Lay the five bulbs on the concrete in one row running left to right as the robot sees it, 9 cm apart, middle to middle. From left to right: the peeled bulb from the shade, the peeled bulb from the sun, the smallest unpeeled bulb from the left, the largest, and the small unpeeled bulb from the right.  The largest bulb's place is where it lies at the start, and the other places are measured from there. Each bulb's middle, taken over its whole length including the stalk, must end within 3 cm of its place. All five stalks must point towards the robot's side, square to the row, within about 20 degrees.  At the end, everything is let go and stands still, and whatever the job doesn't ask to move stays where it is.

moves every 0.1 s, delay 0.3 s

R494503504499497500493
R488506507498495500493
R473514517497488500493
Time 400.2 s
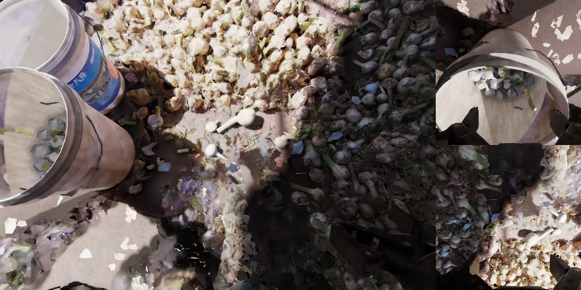C576 R555584244500588547400500500088 L375582252504587549400501506088

R463519523496484500500
R452527530494478499500
R448530532493477498500
R445533534493475498500
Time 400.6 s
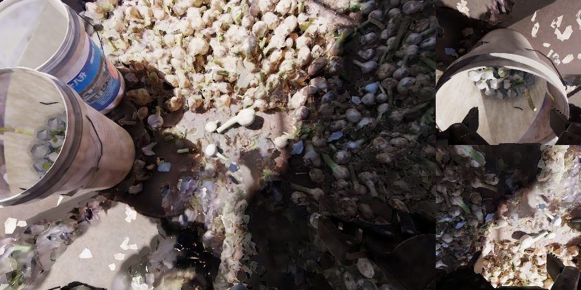C576 R549587248496590544400500491081 L375582252504587549400501506088

R444533534493475498500
R445533534493475497500
R444533535494475496500
R445533535494475496500
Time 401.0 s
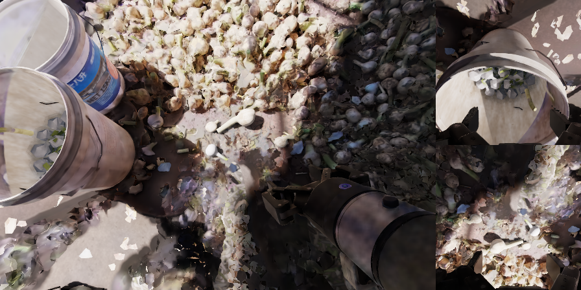C576 R530598259486593534407499462081 L375582252504587549400501506088

R444533535494475496500
R445533534495475495500
R445533534496475494500
R445534534496475494500
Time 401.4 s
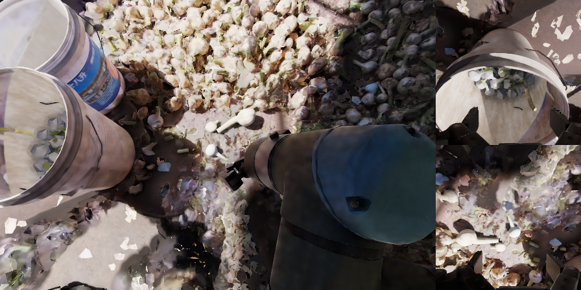C576 R510611271481596520424499435081 L375582252504587549400501506088

R445533535496475494500
R445534535496475494500
R445534535497475493500
R445534534497475493500
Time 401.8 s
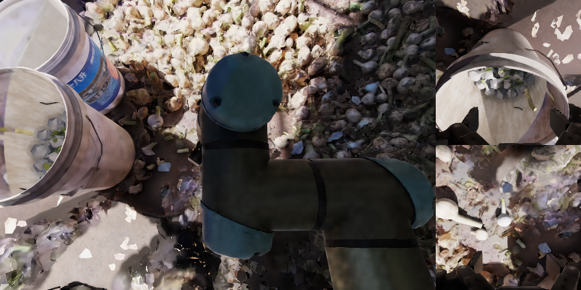C576 R490623283484598509447499415081 L375582252504587549400501506088

R445534534498475493500
R445534534498475493500
R445534535499475493500
R446535534500476492500
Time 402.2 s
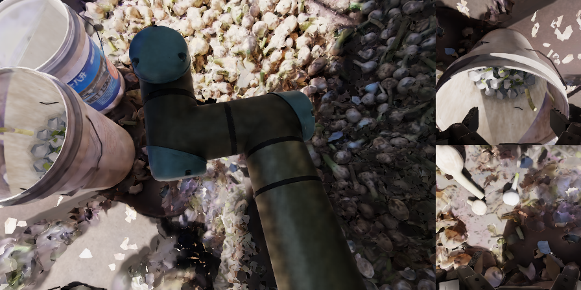C576 R470635296491600501476499403081 L375582252504587549400501506088

R446535534500476493500
R453534529501479493500
R458532526500481495500
R472528517501487496500
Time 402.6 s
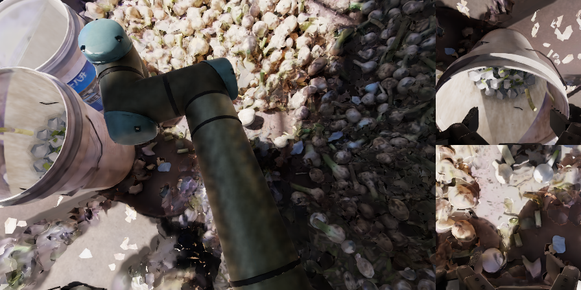C576 R450647308500600499507499400081 L375582252504587549400501506088

R480523512500491498500
R491515505500496499500
R495509503
R499504500
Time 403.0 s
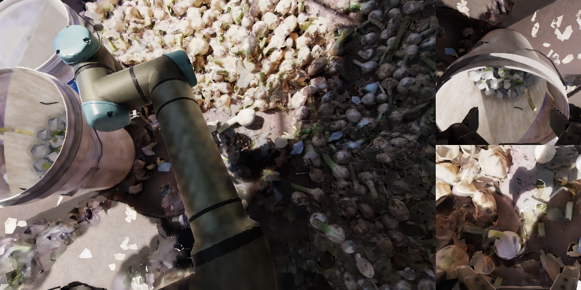C576 R437658317506600500528498404081 L375582252504587549400501506088

R499502500
hold
hold
R499507500
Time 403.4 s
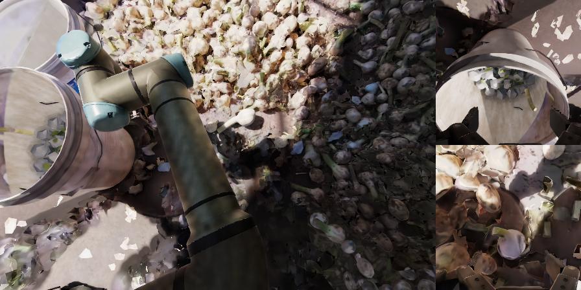C576 R435661318507600500530498405081 L375582252504587549400501506088

R499513500
R500525500501500500500
R500532500
R501537499
R500536500
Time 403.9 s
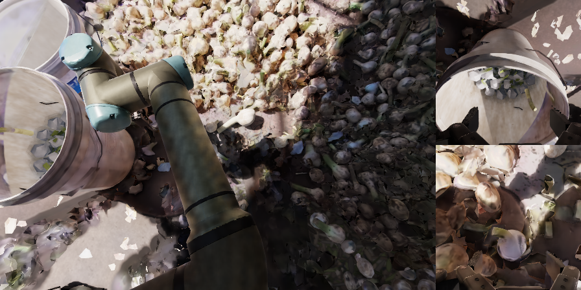C576 R435664318507600500530498405081 L375582252504587549400501506088

R500534499
R500533500
R500527499
R500523500
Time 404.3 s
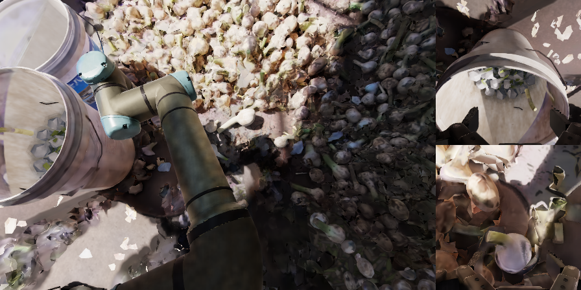C576 R435676318507600501530499405081 L375582252504587549400501506088

R500514500
R500509500
R500503500500501500460
R500501500500501500460
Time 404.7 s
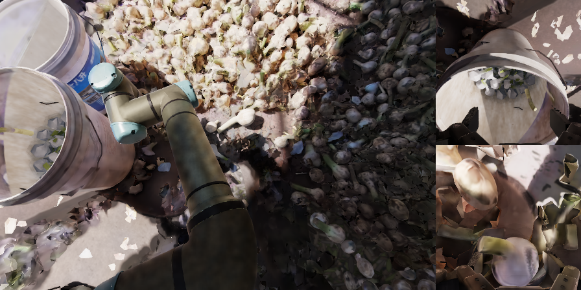C576 R435685318507600501530499405081 L375582252504587549400501506088

R500500500500501500460
R500500500500500500460
R500500500500500500460
R500500500500500500460
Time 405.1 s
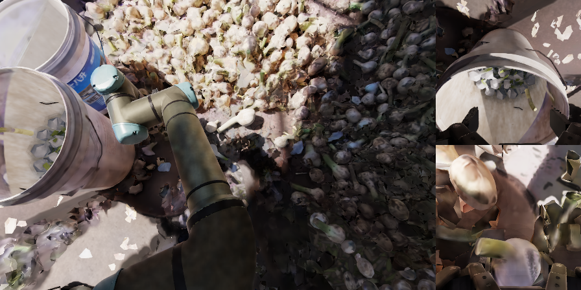C576 R435687318507600501530499405060 L375582252504587549400501506088

R500495500500500500460
R500490500
R501481500500505500490
R501474502501511500490
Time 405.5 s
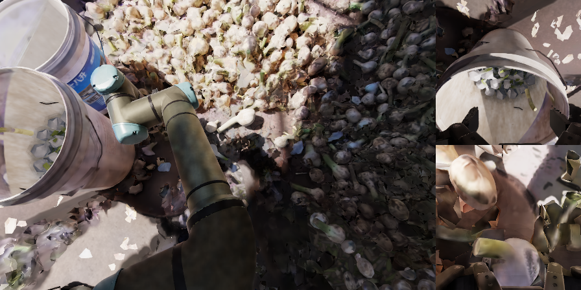C576 R435687318507600501530499405056 L375582252504587549400501506088

R502476502501524500490
R504481503501534500490
R506489503500545500490
R506493503500550500490
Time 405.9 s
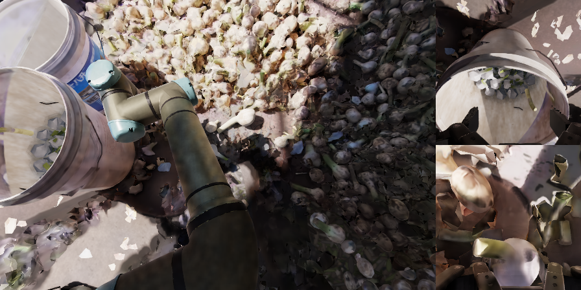C576 R436681317507600500521499402056 L375582252504587549400501506088

R506497503500553500490
R506500502500553500490
R506500503500553500490
R506500503500553500490
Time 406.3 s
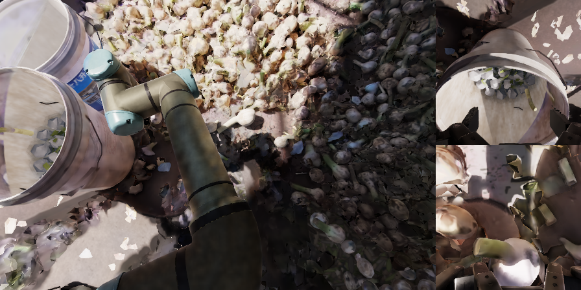C576 R437677318507600497466499406057 L375582252504587549400501506088

R507500503500553500490
R507500502500553500490
R507499502500554500490
R506497503501554500490
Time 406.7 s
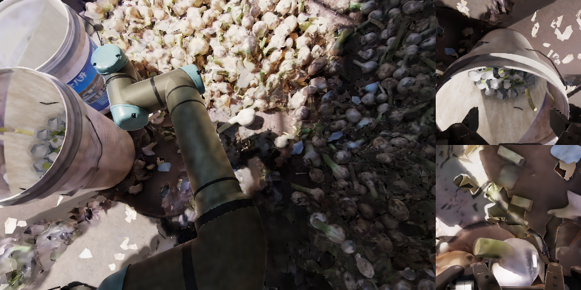C576 R439677319503600493415499447057 L375582252504587549400501506088

R506497504501553500490
R506497503500553500490
R506498503500550500490
R505499503500547500490
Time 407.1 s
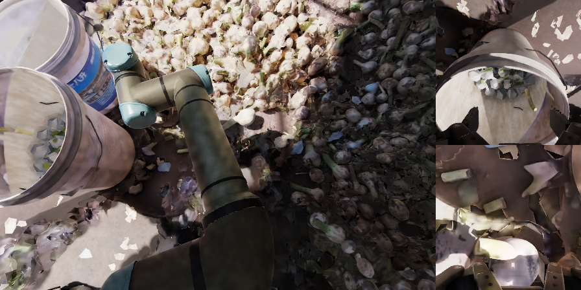C576 R442678320499600492401500513057 L375582252504587549400501506088

R504503503501536500490
R503505502501528500490
R502505501501514500490
R501504501500507500490
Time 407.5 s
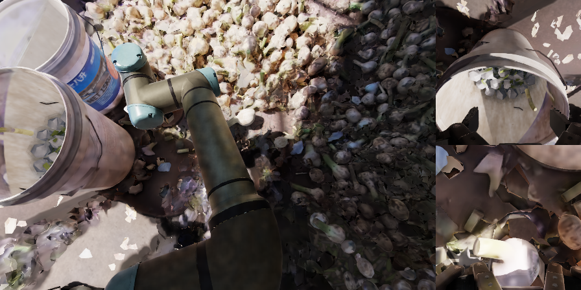C576 R444679320495600494426500568057 L375582252504587549400501506088

R501501501
R501502501
hold
hold
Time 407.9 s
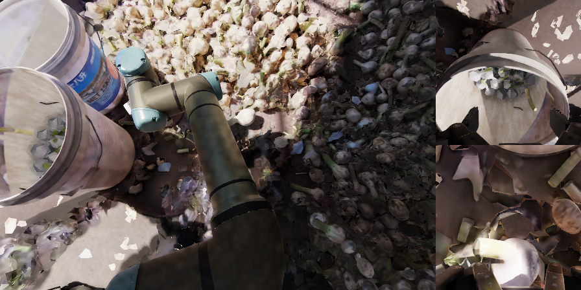C576 R444681321495600496440500580057 L375582252504587549400501506088

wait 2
R500503500
R500505500
R500509500
R500511500
R500512500
R500510500
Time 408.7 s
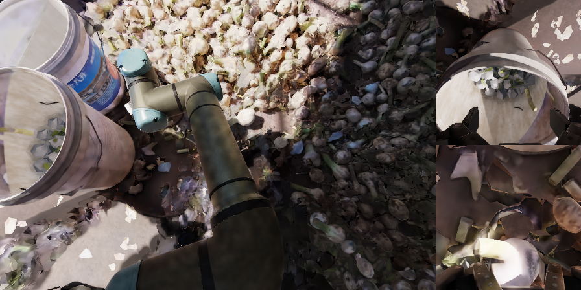C576 R444682321494600496440500580057 L375582252504587549400501506088

R500507500
R500504499
R500501499500500500514
R500500499500500500511
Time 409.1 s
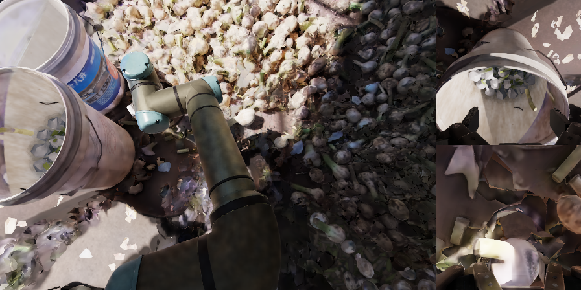C576 R444686321494600496440500580057 L375582252504587549400501506088

R500499500500500500511
R500499500500500500506
hold
hold
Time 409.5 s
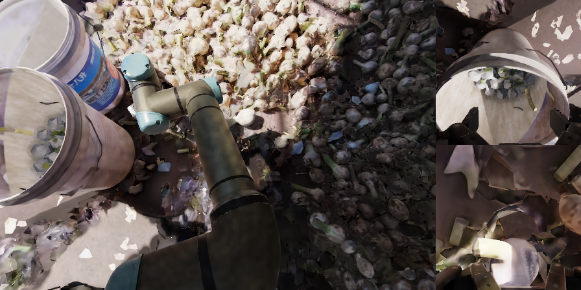C576 R444687321494600496440500580064 L375582252504587549400501506088

R500492500
R500485500
R500470500
R501461501
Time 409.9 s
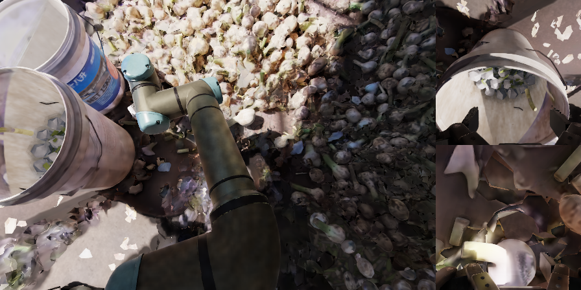C576 R444686321495600495440500580067 L375582252504587549400501506088

R511454501500501500519
R521455501500501499519
R540461501500502498519
R552467501500502496506
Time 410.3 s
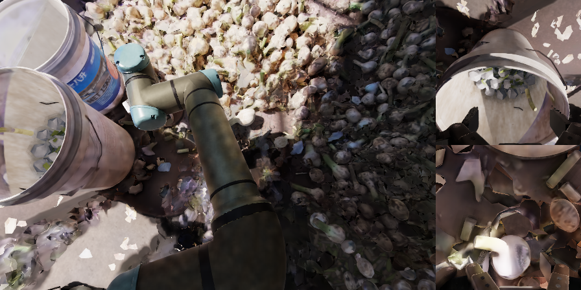C576 R445676321495600495440501580067 L375582252504587549400501506088

R565481500499502495500
R568490500499502495500
R571498500499502495500
R571498501499503495500
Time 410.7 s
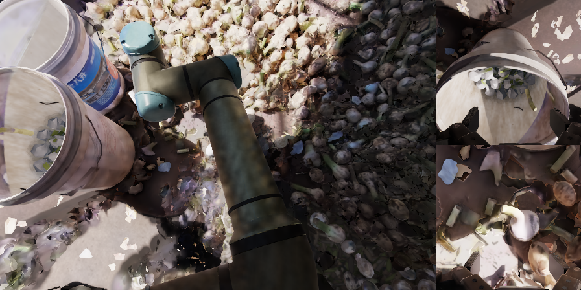C576 R459663321497600495442502582086 L375582252504587549400501506088

R571499501499503495500
R571499501499503495500
R570499500499502495500
R568499500499502495500
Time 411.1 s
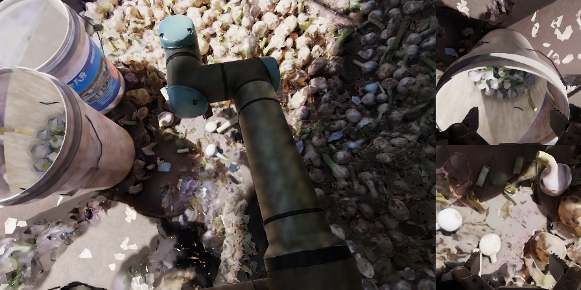C576 R484662322504600494445507583086 L375582252504587549400501506088

R559499500499502496500
R551500500499503497500
R533500501
R521500500
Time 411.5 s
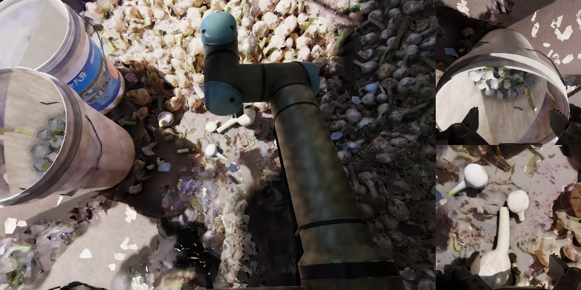C576 R509661322509599492448512585086 L375582252504587549400501506088

R507499500
R504499500
hold
hold
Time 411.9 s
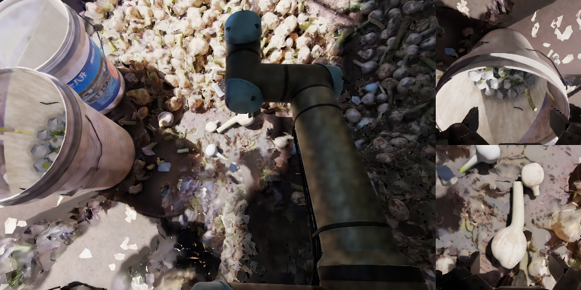C576 R521662322511599491451513586086 L375582252504587549400501506088

R495502498501500501466
R490504495503500502466
R481516491505501505467
R476525488506502507484
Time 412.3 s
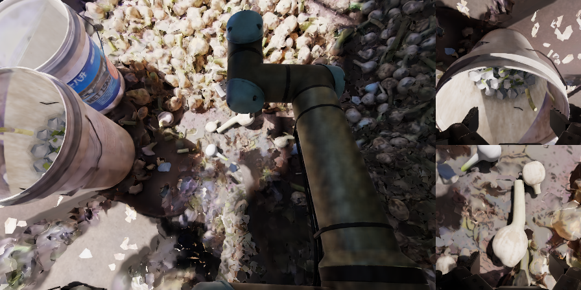C576 R521661322511599491451513586086 L375582252504587549400501506088

R477533488505502508500
R480534490504501507500
R488534495502500504500
R494534497
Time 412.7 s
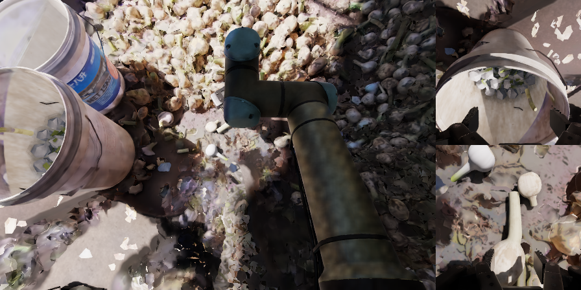C576 R515668319505600497451505587052 L375582252504587549400501506088

R498529499
R498524498
R498516499
R499511498
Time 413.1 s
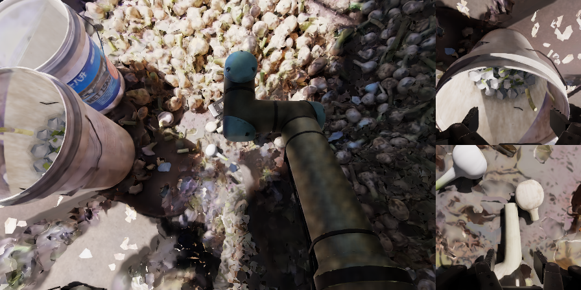C576 R512679317500600500452500588052 L375582252504587549400501506088

R499505499500500500460
R499502499500500500460
R499501499500500500460
R499501499500500500466
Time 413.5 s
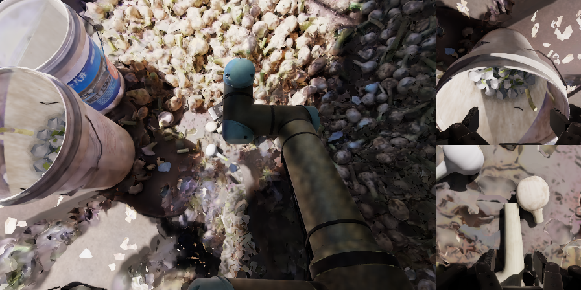C576 R511683317500600500452500588052 L375582252504587549400501506088

R499501499500500500471
R499501499500500500471
R499501499500500500471
R499497499
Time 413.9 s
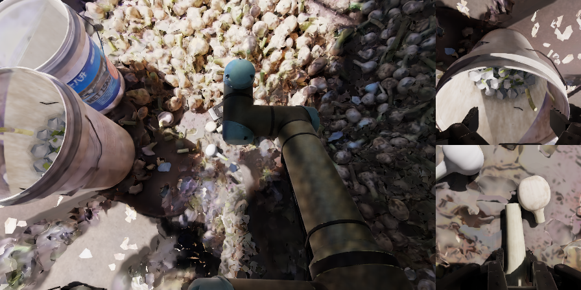C576 R511684317500600500452500588030 L375582252504587549400501506088

R499493500
R499488497500495500490
R499484495500490500490
R498487489500476500490
R498492485500467500490
R497497484500456500490
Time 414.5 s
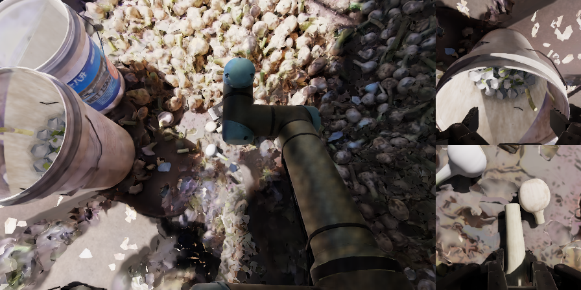C576 R511681316500600500449500586029 L375582252504587549400501506088

R497498486500453500490
R497499491500451500490
R497499495500451500490
R498498500500457500490
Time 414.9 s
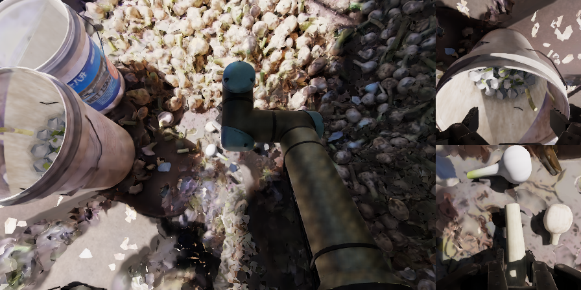C576 R510679311500600500418500557029 L375582252504587549400501506088

R498499503500463500490
R499499504501477500490
R499499505501486500490
R499500502500495500490
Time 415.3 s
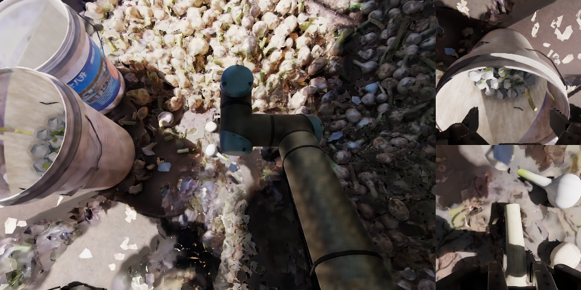C576 R509678310500600499400500502029 L375582252504587549400501506088

R500500501
R500502500
hold
hold
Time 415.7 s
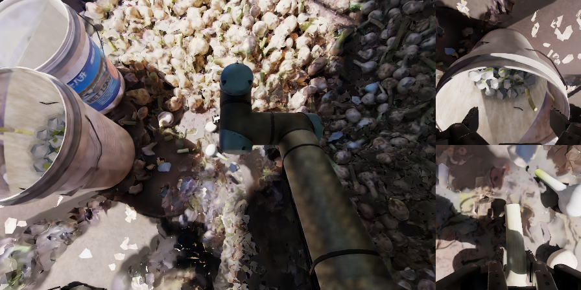C576 R509678311500600500401500485029 L375582252504587549400501506088

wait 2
R501503501
R501505501
R502509501
R502512500
R502512499
R501510499
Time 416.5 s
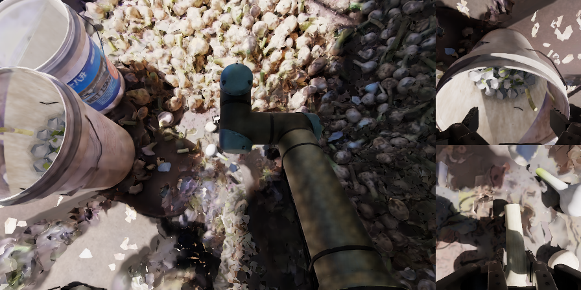C576 R509679311500600500401500485029 L375582252504587549400501506088

R501507500
R501505500
R501502499500500500514
R500499499500500500512
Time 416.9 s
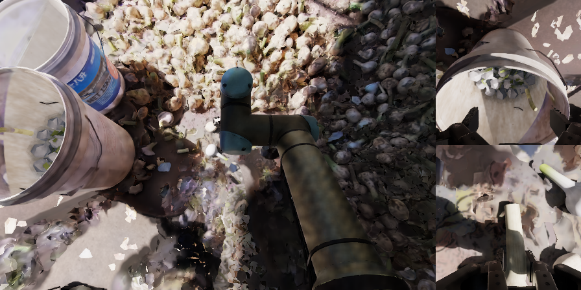C576 R510683311500600500401500485029 L375582252504587549400501506088

R500499499500500500512
R500498500500500500507
hold
hold
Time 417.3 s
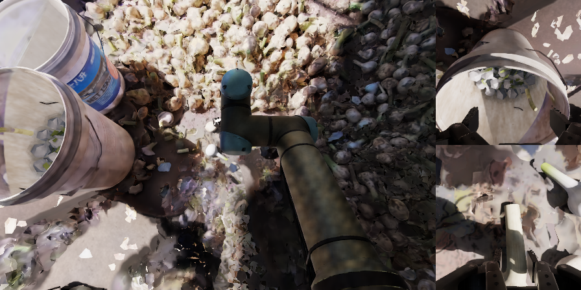C576 R510684311500600500401500485038 L375582252504587549400501506088

hold
R500493500
R500487500
R500476500
R499469499500498500500
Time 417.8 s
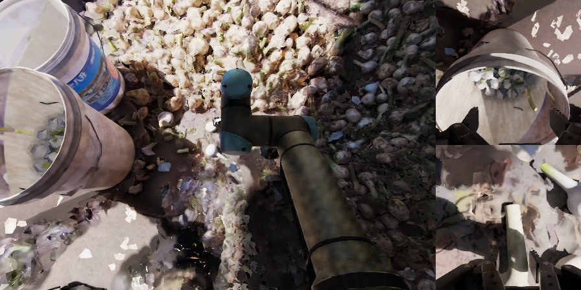C576 R510683311500600500401500485041 L375582252504587549400501506088

R493466492500489500526
R487468485500480500526
R477479474501468501525
R473488468501461501512
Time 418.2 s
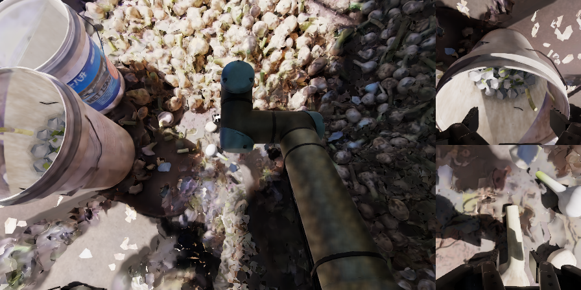C576 R510675311500600500402500483042 L375582252504587549400501506088

R469497463501455501500
R469498463500454501500
R472500467500460501500
R476500472500466501500
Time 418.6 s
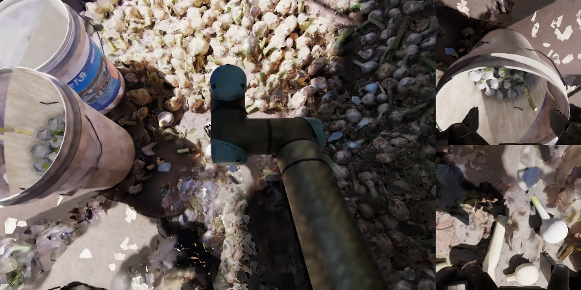C576 R502667301499600500416500446067 L375582252504587549400501506088

R485500483500478500500
R490500489500486500500
R496500496500495500500
R498501497
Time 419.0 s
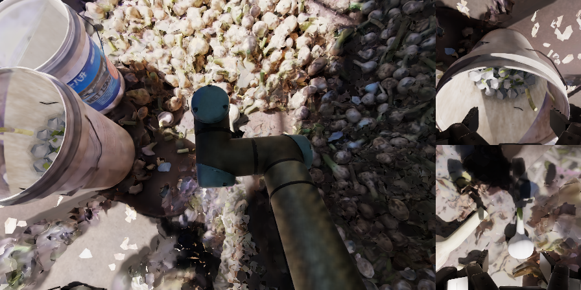C576 R493667290498600500451499413067 L375582252504587549400501506088

hold
hold
hold
hold
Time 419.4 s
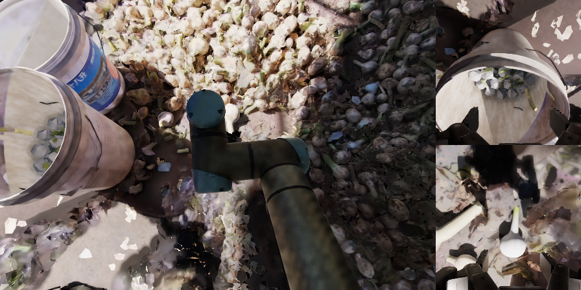C576 R491667288498600500458499409067 L375582252504587549400501506088

R499504500
R499509500
R498518500500499500500
R498526499
R498529499499498500500
R499530499
R499527499
R500526499
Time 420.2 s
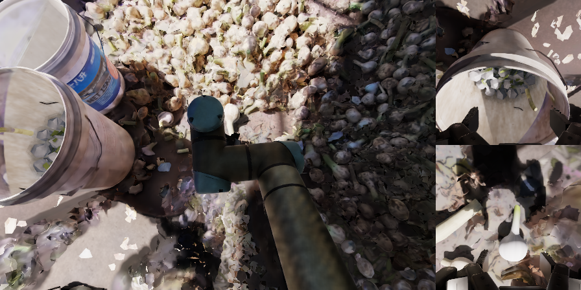C576 R491673289498600500459499409067 L375582252504587549400501506088

R500520499
R500517499
R500510500
R500507500
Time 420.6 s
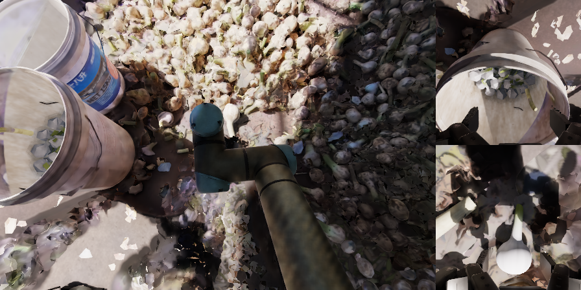C576 R491682288498600500460499408067 L375582252504587549400501506088

R500503500500500500460
R500501500500500500460
R500501499500500500460
R500501499500500500460
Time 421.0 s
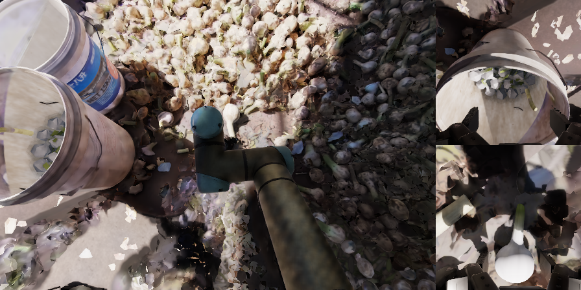C576 R491685288498600500460499408067 L375582252504587549400501506088

R500501499500500500460
R500501499500500500460
R500495499500500500460
R500490499
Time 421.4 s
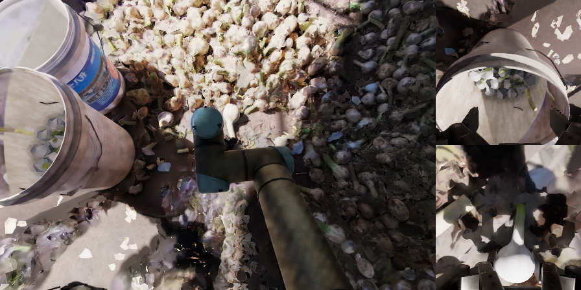C576 R491685288498600500460499408047 L375582252504587549400501506088

R496481506500506500490
R492476514500512500490
R482478528500525500490
R476484537500534500490
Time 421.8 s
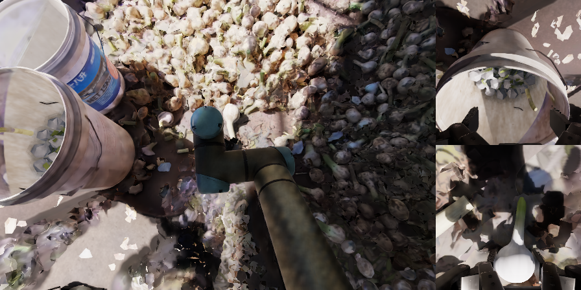C576 R490683288498600500460499409047 L375582252504587549400501506088

R468494549500545500490
R466499552500549500490
R466502553500549500490
R468503550500547500490
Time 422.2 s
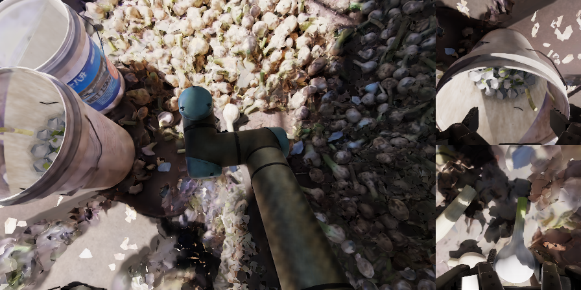C576 R484676299498600500432499426047 L375582252504587549400501506088

R474506540500537500490
R479509531500529500490
R489509516499515500490
R495508509499508500490
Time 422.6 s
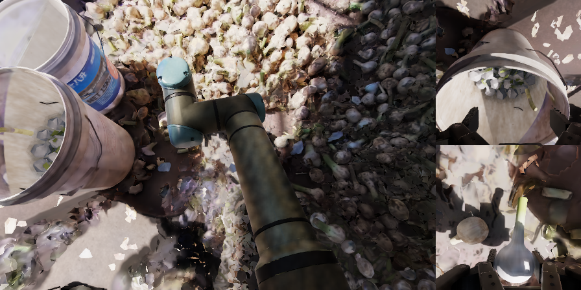C576 R472676317498600502403499478047 L375582252504587549400501506088

R499506502
R500504501
hold
hold
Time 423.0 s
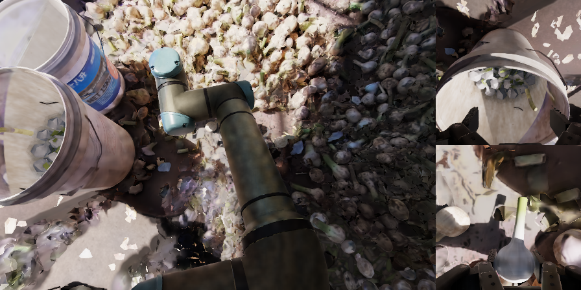C576 R468679323499600501400499497047 L375582252504587549400501506088

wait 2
R500503500
R500506500
R500510500
R500513500
R500512500
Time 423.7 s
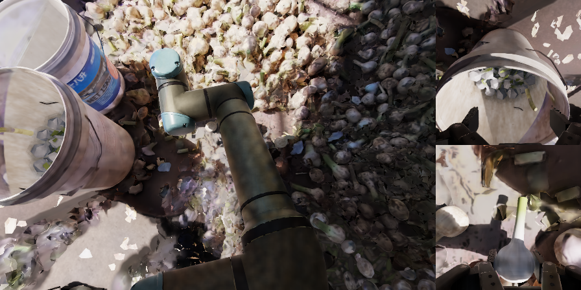C576 R467680323499600501400499498047 L375582252504587549400501506088

R500511500
R500507500
R500505499
R500501499500500499514
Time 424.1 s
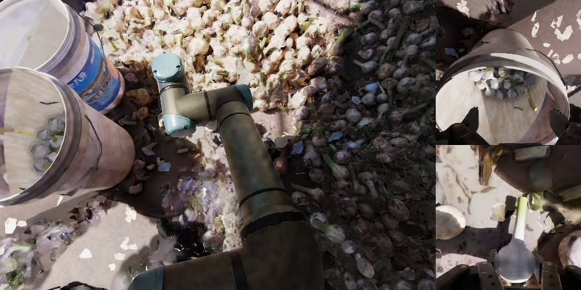C576 R467684323499600501400499498047 L375582252504587549400501506088

R500500499500500499511
R500499500500500500511
R500499501500500500506
hold
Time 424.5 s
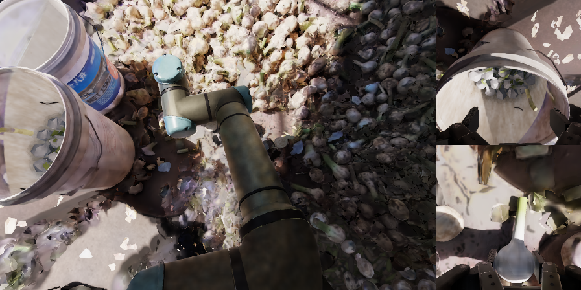C576 R467685323499600501400499498050 L375582252504587549400501506088

hold
hold
R500495499
R500490499
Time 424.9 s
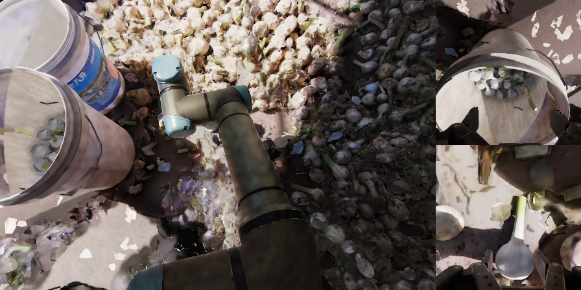C576 R467685323499600501400499498058 L375582252504587549400501506088

R500478500
R500469501501499500500
R504467499501490500506
R507471497501481500506
R513480495501468500506
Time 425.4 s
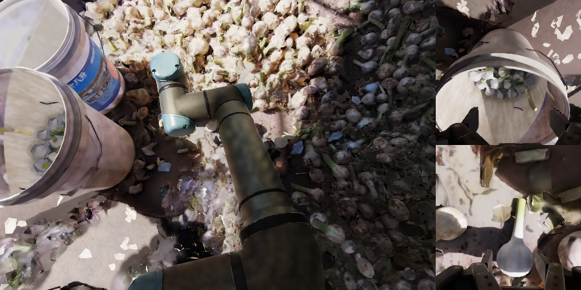C576 R468681323499600501400499498058 L375582252504587549400501506088

R517488493501461500500
R520495491501454500500
R521497491501452500500
R521498491501450500500
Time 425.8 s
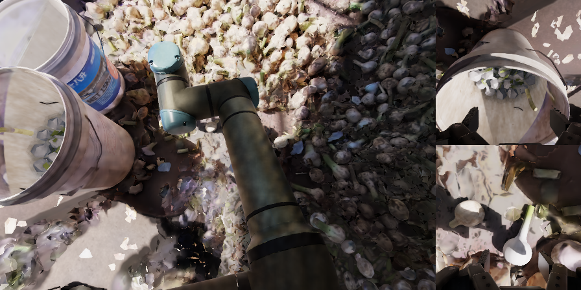C576 R470672322499600501404500471064 L375582252504587549400501506088

R522498491502450501500
R521497490502450501500
R522497490501450501500
R521497491501451500500
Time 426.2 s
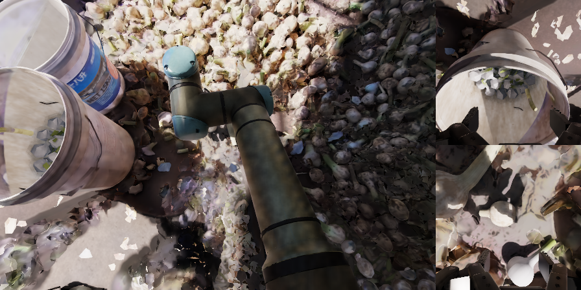C576 R478672318498600501439500421064 L375582252504587549400501506088

R521498491501452501500
R517498492501459501500
R515498494501465501500
R510498496501479500500
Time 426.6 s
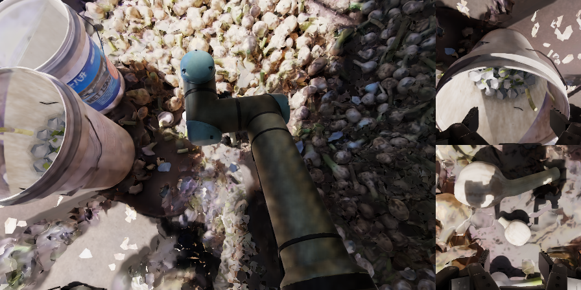C576 R485672315496600500497500400064 L375582252504587549400501506088

R507498497500487500500
R502498499500496500500
R502498500
hold
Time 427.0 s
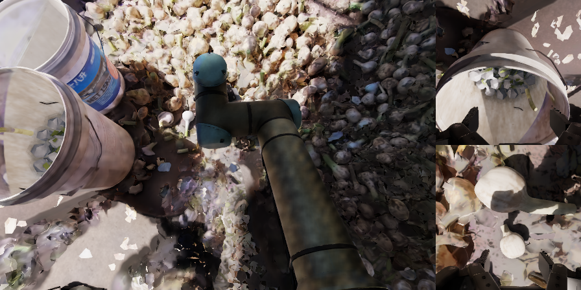C576 R490672312495600499535501406064 L375582252504587549400501506088

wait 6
R499505501500499500500
R498510501
R498520501500498500500
R497527499500497500500
R497529499
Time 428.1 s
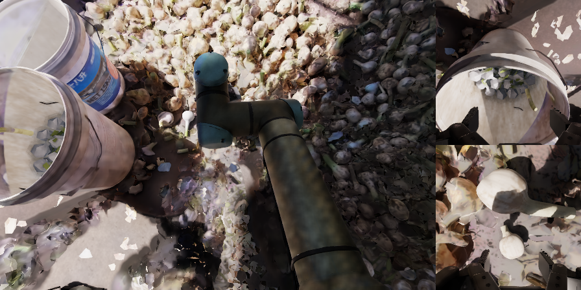C576 R491672312495600499538501408064 L375582252504587549400501506088

R498528499
R499523499
R499520499
R499512499
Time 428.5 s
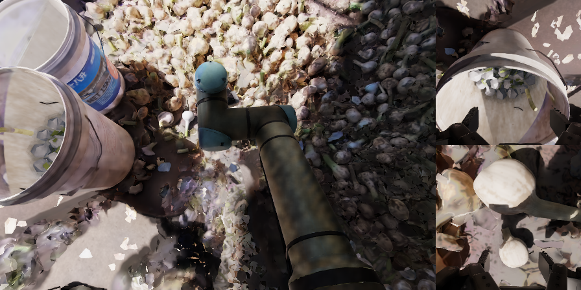C576 R490680313495600500541502409064 L375582252504587549400501506088

R499509499
R499504499499500500460
R499502499499500500460
R499501499499500500460
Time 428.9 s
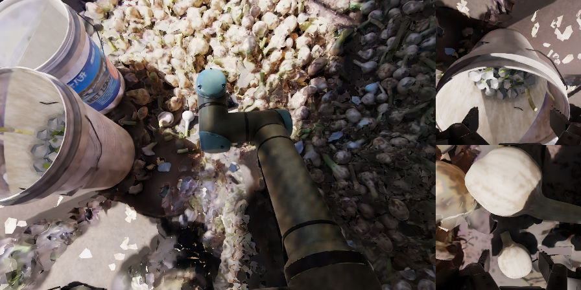C576 R490685313495600500541502409064 L375582252504587549400501506088

R499501500500500500460
R499501500500500500460
R499501500500500500460
R499501499500499500460
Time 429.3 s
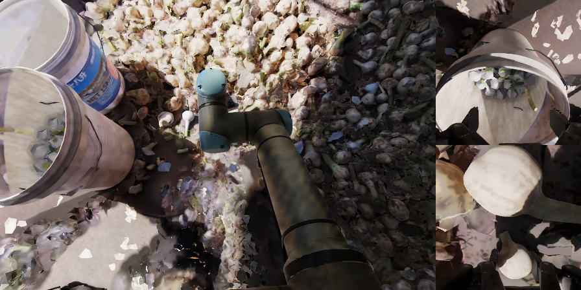C576 R490686313495600499541501409043 L375582252504587549400501506088

hold
hold
R500496500
R500492499
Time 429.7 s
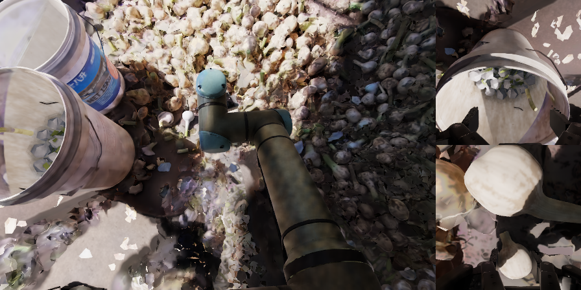C576 R490686313495600499541502409043 L375582252504587549400501506088

R500483500500505500490
R500476502500510500490
R499477504500523500490
R499482504500532500490
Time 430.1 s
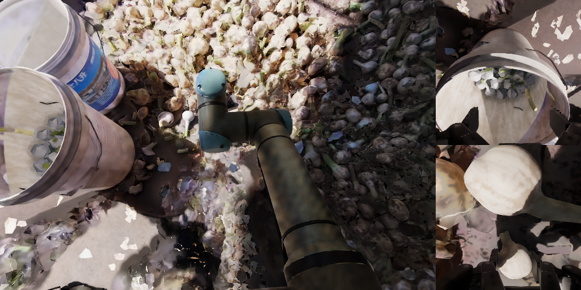C576 R490685312495600499541501409043 L375582252504587549400501506088

R499490505501543500490
R500493505501547500490
R500497506501550500490
R500497505500551500490
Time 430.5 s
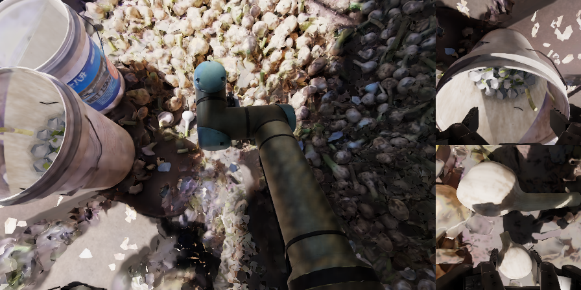C576 R490678313495600500512501401043 L375582252504587549400501506088

R500498506500552500490
R500499506500552500490
R500500506500551500490
R500499506500551500490
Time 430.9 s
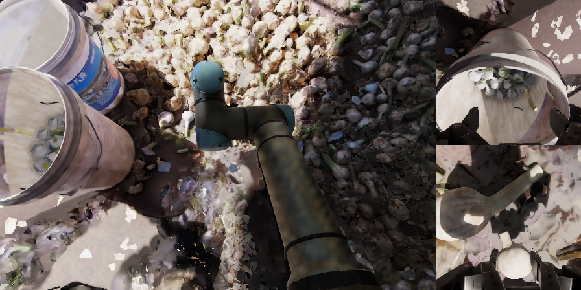C576 R490677315496600503451501413043 L375582252504587549400501506088

R500499506500551500490
R500500505500551499490
R499502504500548499490
R499503504500545500490
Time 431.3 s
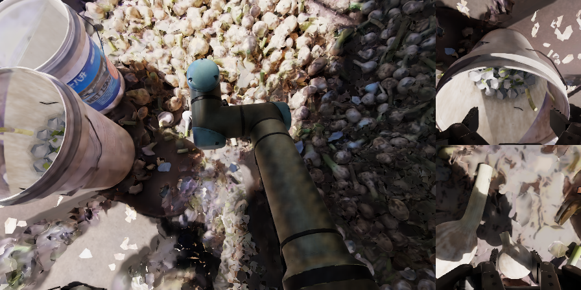C576 R490677317499600505408501461043 L375582252504587549400501506088

R500506503500534500490
R500507503500525500490
R500508502500512500490
R500506501500506500490
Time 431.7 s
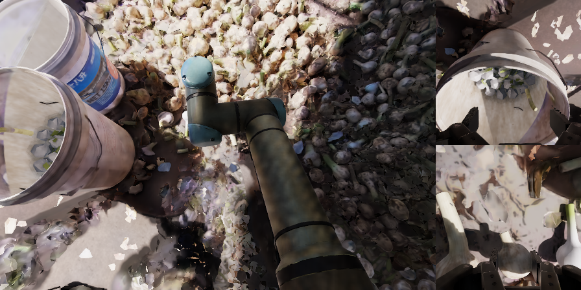C576 R489677318502600504402501519043 L375582252504587549400501506088

R500504501
R501503500
hold
hold
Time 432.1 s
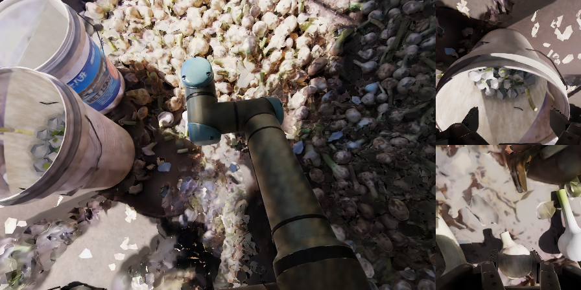C576 R489680319503600504406502535043 L375582252504587549400501506088

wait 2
R500503500
R500506500
R500510500
R500511500
R500511499
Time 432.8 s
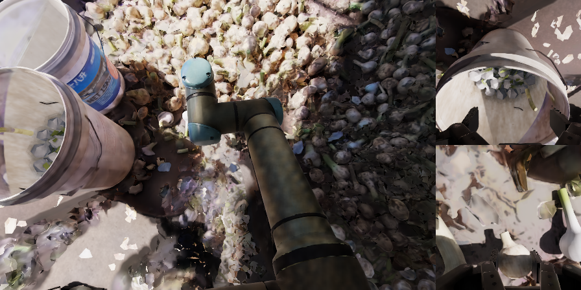C576 R489681319503600504406502535043 L375582252504587549400501506088

R500510499
R500507499
R500504500
R500501500500500500514
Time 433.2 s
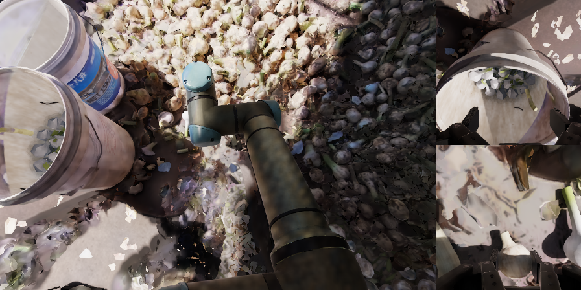C576 R489684319503600504406502535043 L375582252504587549400501506088

R500500500500500500511
R500500500500500500511
R500499500500500500506
hold
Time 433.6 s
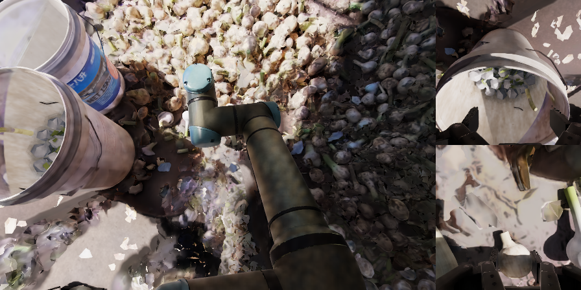C576 R489686319503600504406502535045 L375582252504587549400501506088

hold
R500493500
R500486500
R502471500500498500500
R503462500501497500500
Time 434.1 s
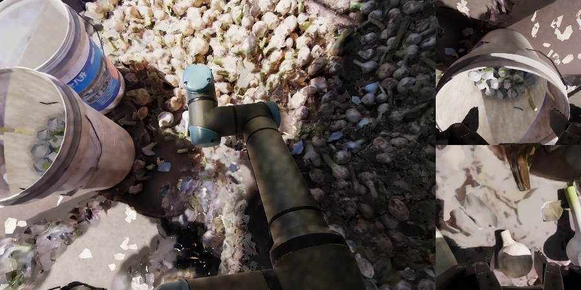C576 R489686319503600504406502535053 L375582252504587549400501506088

R515459496500486500511
R526463493500476501511
R542475487499461501510
R549485484499454501500
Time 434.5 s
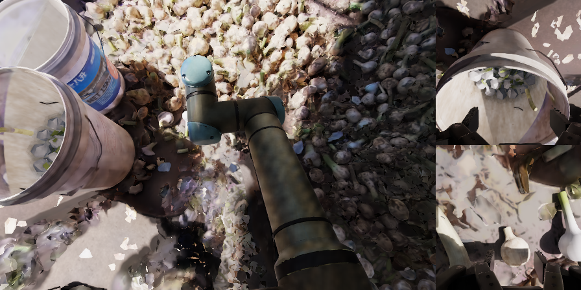C576 R490677318503600504405502532054 L375582252504587549400501506088

R556494482499447500500
R557495482499446500500
R558497482499445500500
R558498482499446500500
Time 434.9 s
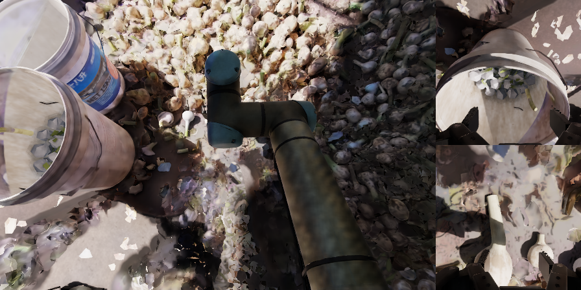C576 R505669314501600503401501484064 L375582252504587549400501506088

R558498482500446500500
R557498481500446500500
R557498481500446499500
R557498482500446499500
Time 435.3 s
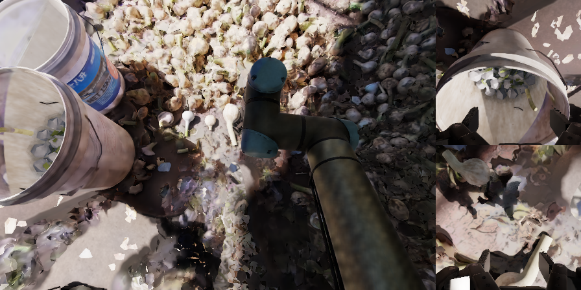C576 R526668307499600501434500425064 L375582252504587549400501506088

R550498484500454499500
R543497487500460499500
R527498491500474499500
R518498494500483499500
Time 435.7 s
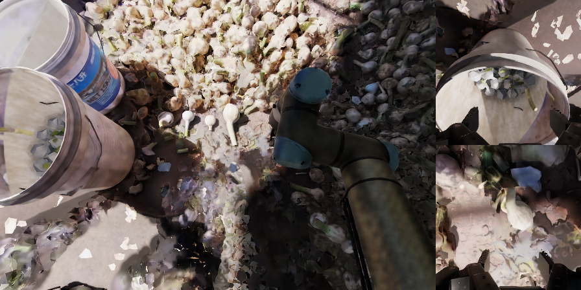C576 R546668301499600500496500400064 L375582252504587549400501506088

R507498498500495500500
R504498499
hold
hold
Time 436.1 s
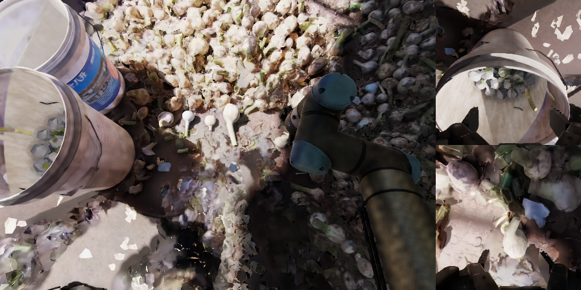C576 R555668298500600499528499404064 L375582252504587549400501506088

hold
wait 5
R500504500
R500509499
R500518499500501500500
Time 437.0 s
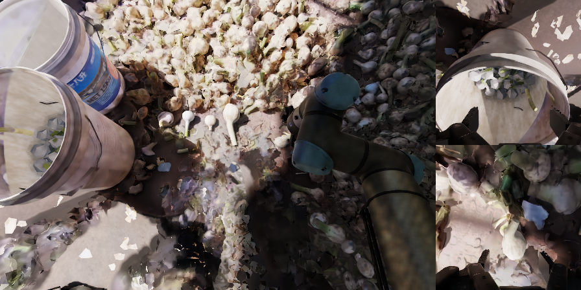C576 R556668298500600499528499404064 L375582252504587549400501506088

R500525498
R500529498500502500500
R500529498
R500527499
R500525500
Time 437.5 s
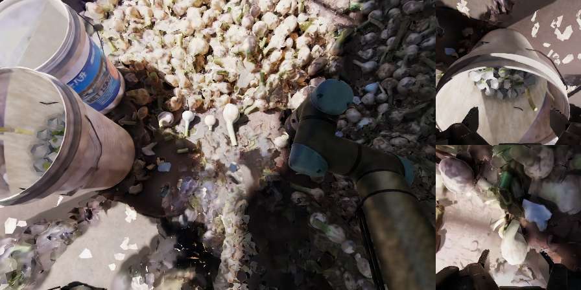C576 R556674297500600500528500404064 L375582252504587549400501506088

R500519500
R500516499
R500510499
R500508499
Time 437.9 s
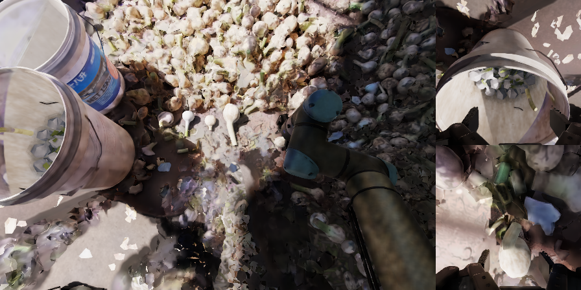C576 R556683297500600500527500404064 L375582252504587549400501506088

R500503500500500500460
R500501500500500500460
R500500500500500500460
R500500500500500500460
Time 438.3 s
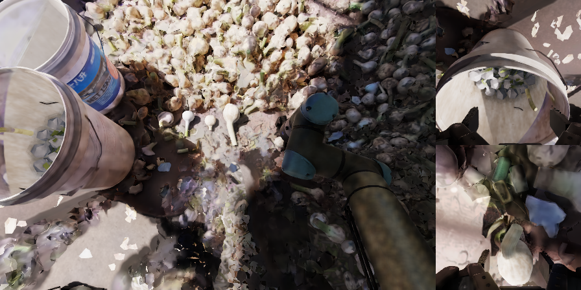C576 R556686297500600500527500404064 L375582252504587549400501506088

R500500500500500500460
R500500500500500500460
R500495500500500500460
R500490500
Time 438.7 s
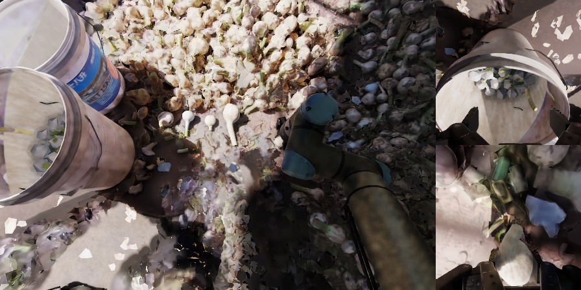C576 R556686297500600500527500404044 L375582252504587549400501506088

R498481503500506500490
R495476506500512500490
R489479512500526500490
R484485516500535500490
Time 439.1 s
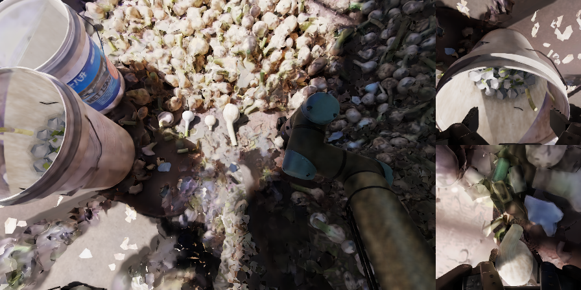C576 R556684297500600500526500403044 L375582252504587549400501506088

R481493521500546500490
R479498522499550500490
R478502523499554500490
R477502523500554500490
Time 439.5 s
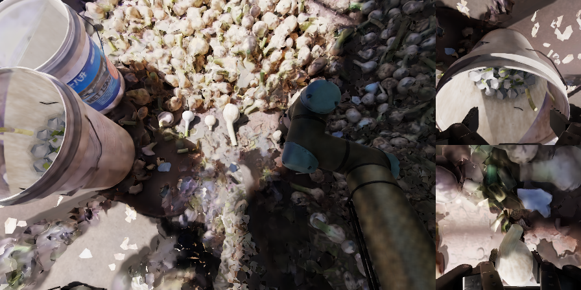C576 R552677301500600500492500400044 L375582252504587549400501506088

R477502523500553500490
R477501523500553500490
R478502522499551500490
R479503521499549500490
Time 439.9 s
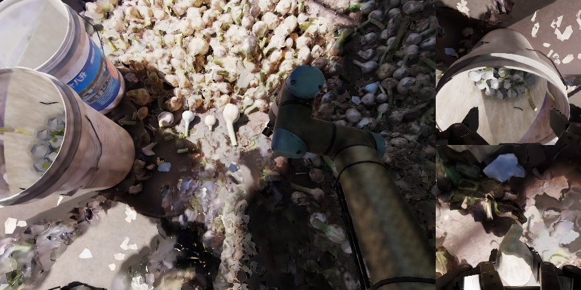C576 R545676309500600500432500427044 L375582252504587549400501506088

R483507517499538500490
R487509513500530500490
R493510506500515500490
R496509504500508500490
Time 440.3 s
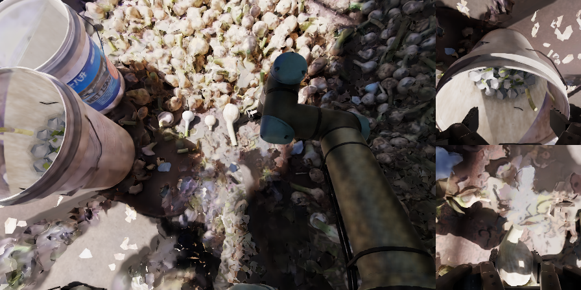C576 R537677317500600499402500482044 L375582252504587549400501506088

R498506501
R498505501
R499502501
R499502500
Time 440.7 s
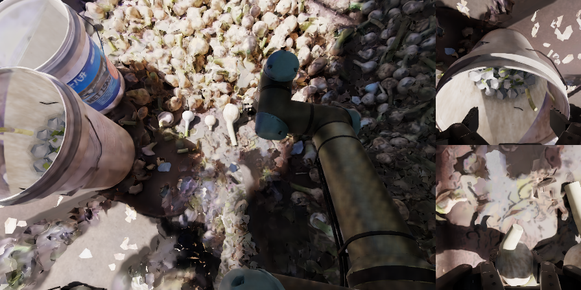C576 R535679319500600499400500502044 L375582252504587549400501506088

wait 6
R500503500
R500506500
R500510500
R500511500
R500511500
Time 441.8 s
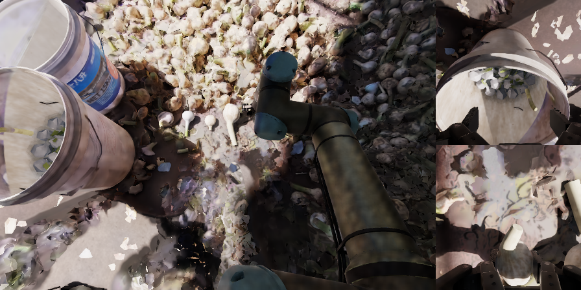C576 R534681320500600499400500502044 L375582252504587549400501506088

R500509500
R500506500
R500504500
R500501499500500500514
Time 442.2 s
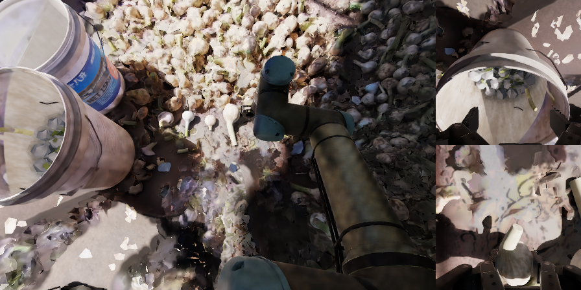C576 R534684320500600499400500502044 L375582252504587549400501506088

R500500499500500500511
R500499499500500500511
R500499500500500500506
hold
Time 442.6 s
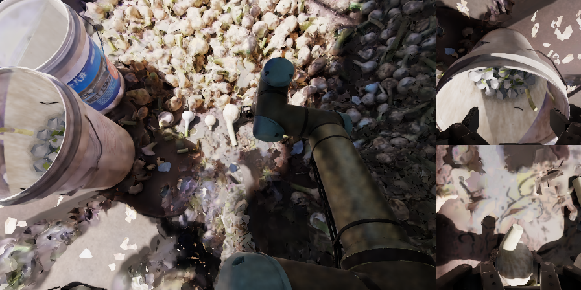C576 R534686320500600499400500502046 L375582252504587549400501506088

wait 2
R500491500
R500484500
R502469500
R503460499
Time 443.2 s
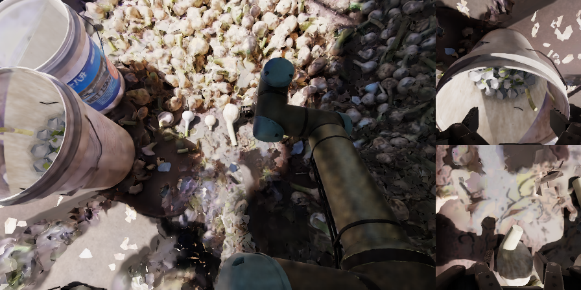C576 R534686319500600499400500502055 L375582252504587549400501506088

R516451494500500500533
R527450489500500500533
R542452483500500500533
R547455481500500500519
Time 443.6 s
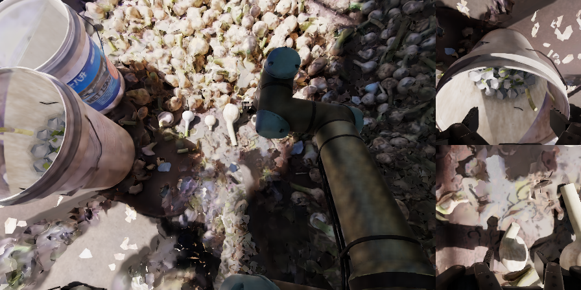C576 R535674319500600499400500502055 L375582252504587549400501506088

R548467480500500500506
R543477481
R529490487
R519495492
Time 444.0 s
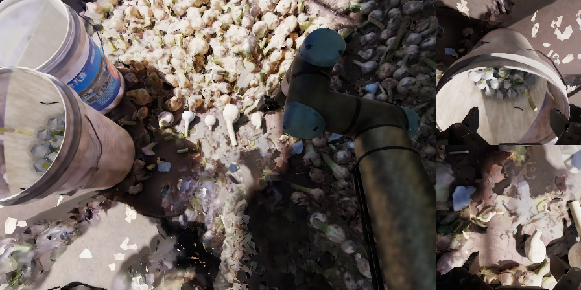C576 R549657313500600499400500502088 L375582252504587549400501506088

R507500497
R504500498
hold
hold
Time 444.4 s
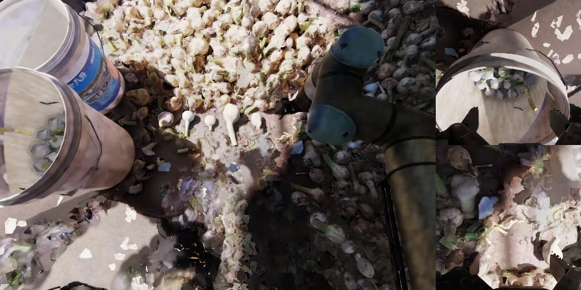C576 R559653309499600499400500502088 L375582252504587549400501506088

hold
hold
hold
hold
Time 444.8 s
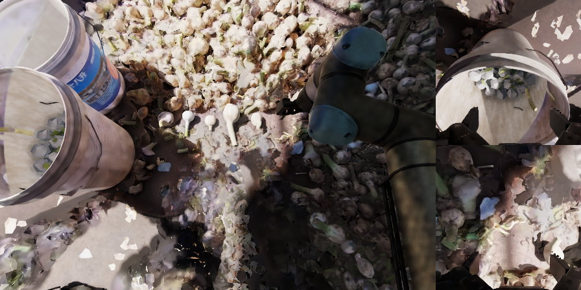C576 R559653309499600499400499502088 L375582252504587549400501506088

hold
hold
hold
hold
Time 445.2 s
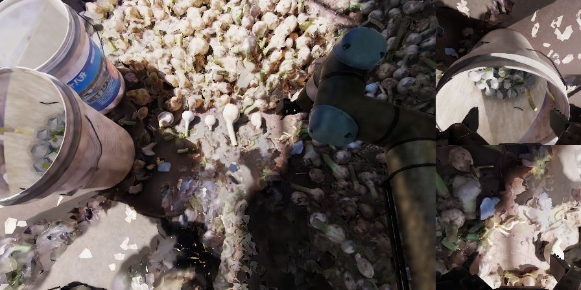C576 R559653309499600499400499502088 L375582252504587549400501506088

hold
hold
hold
hold
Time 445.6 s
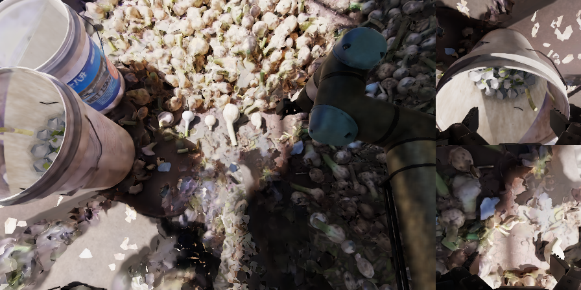C576 R559653309499600499400500502088 L375582252504587549400501506088

done
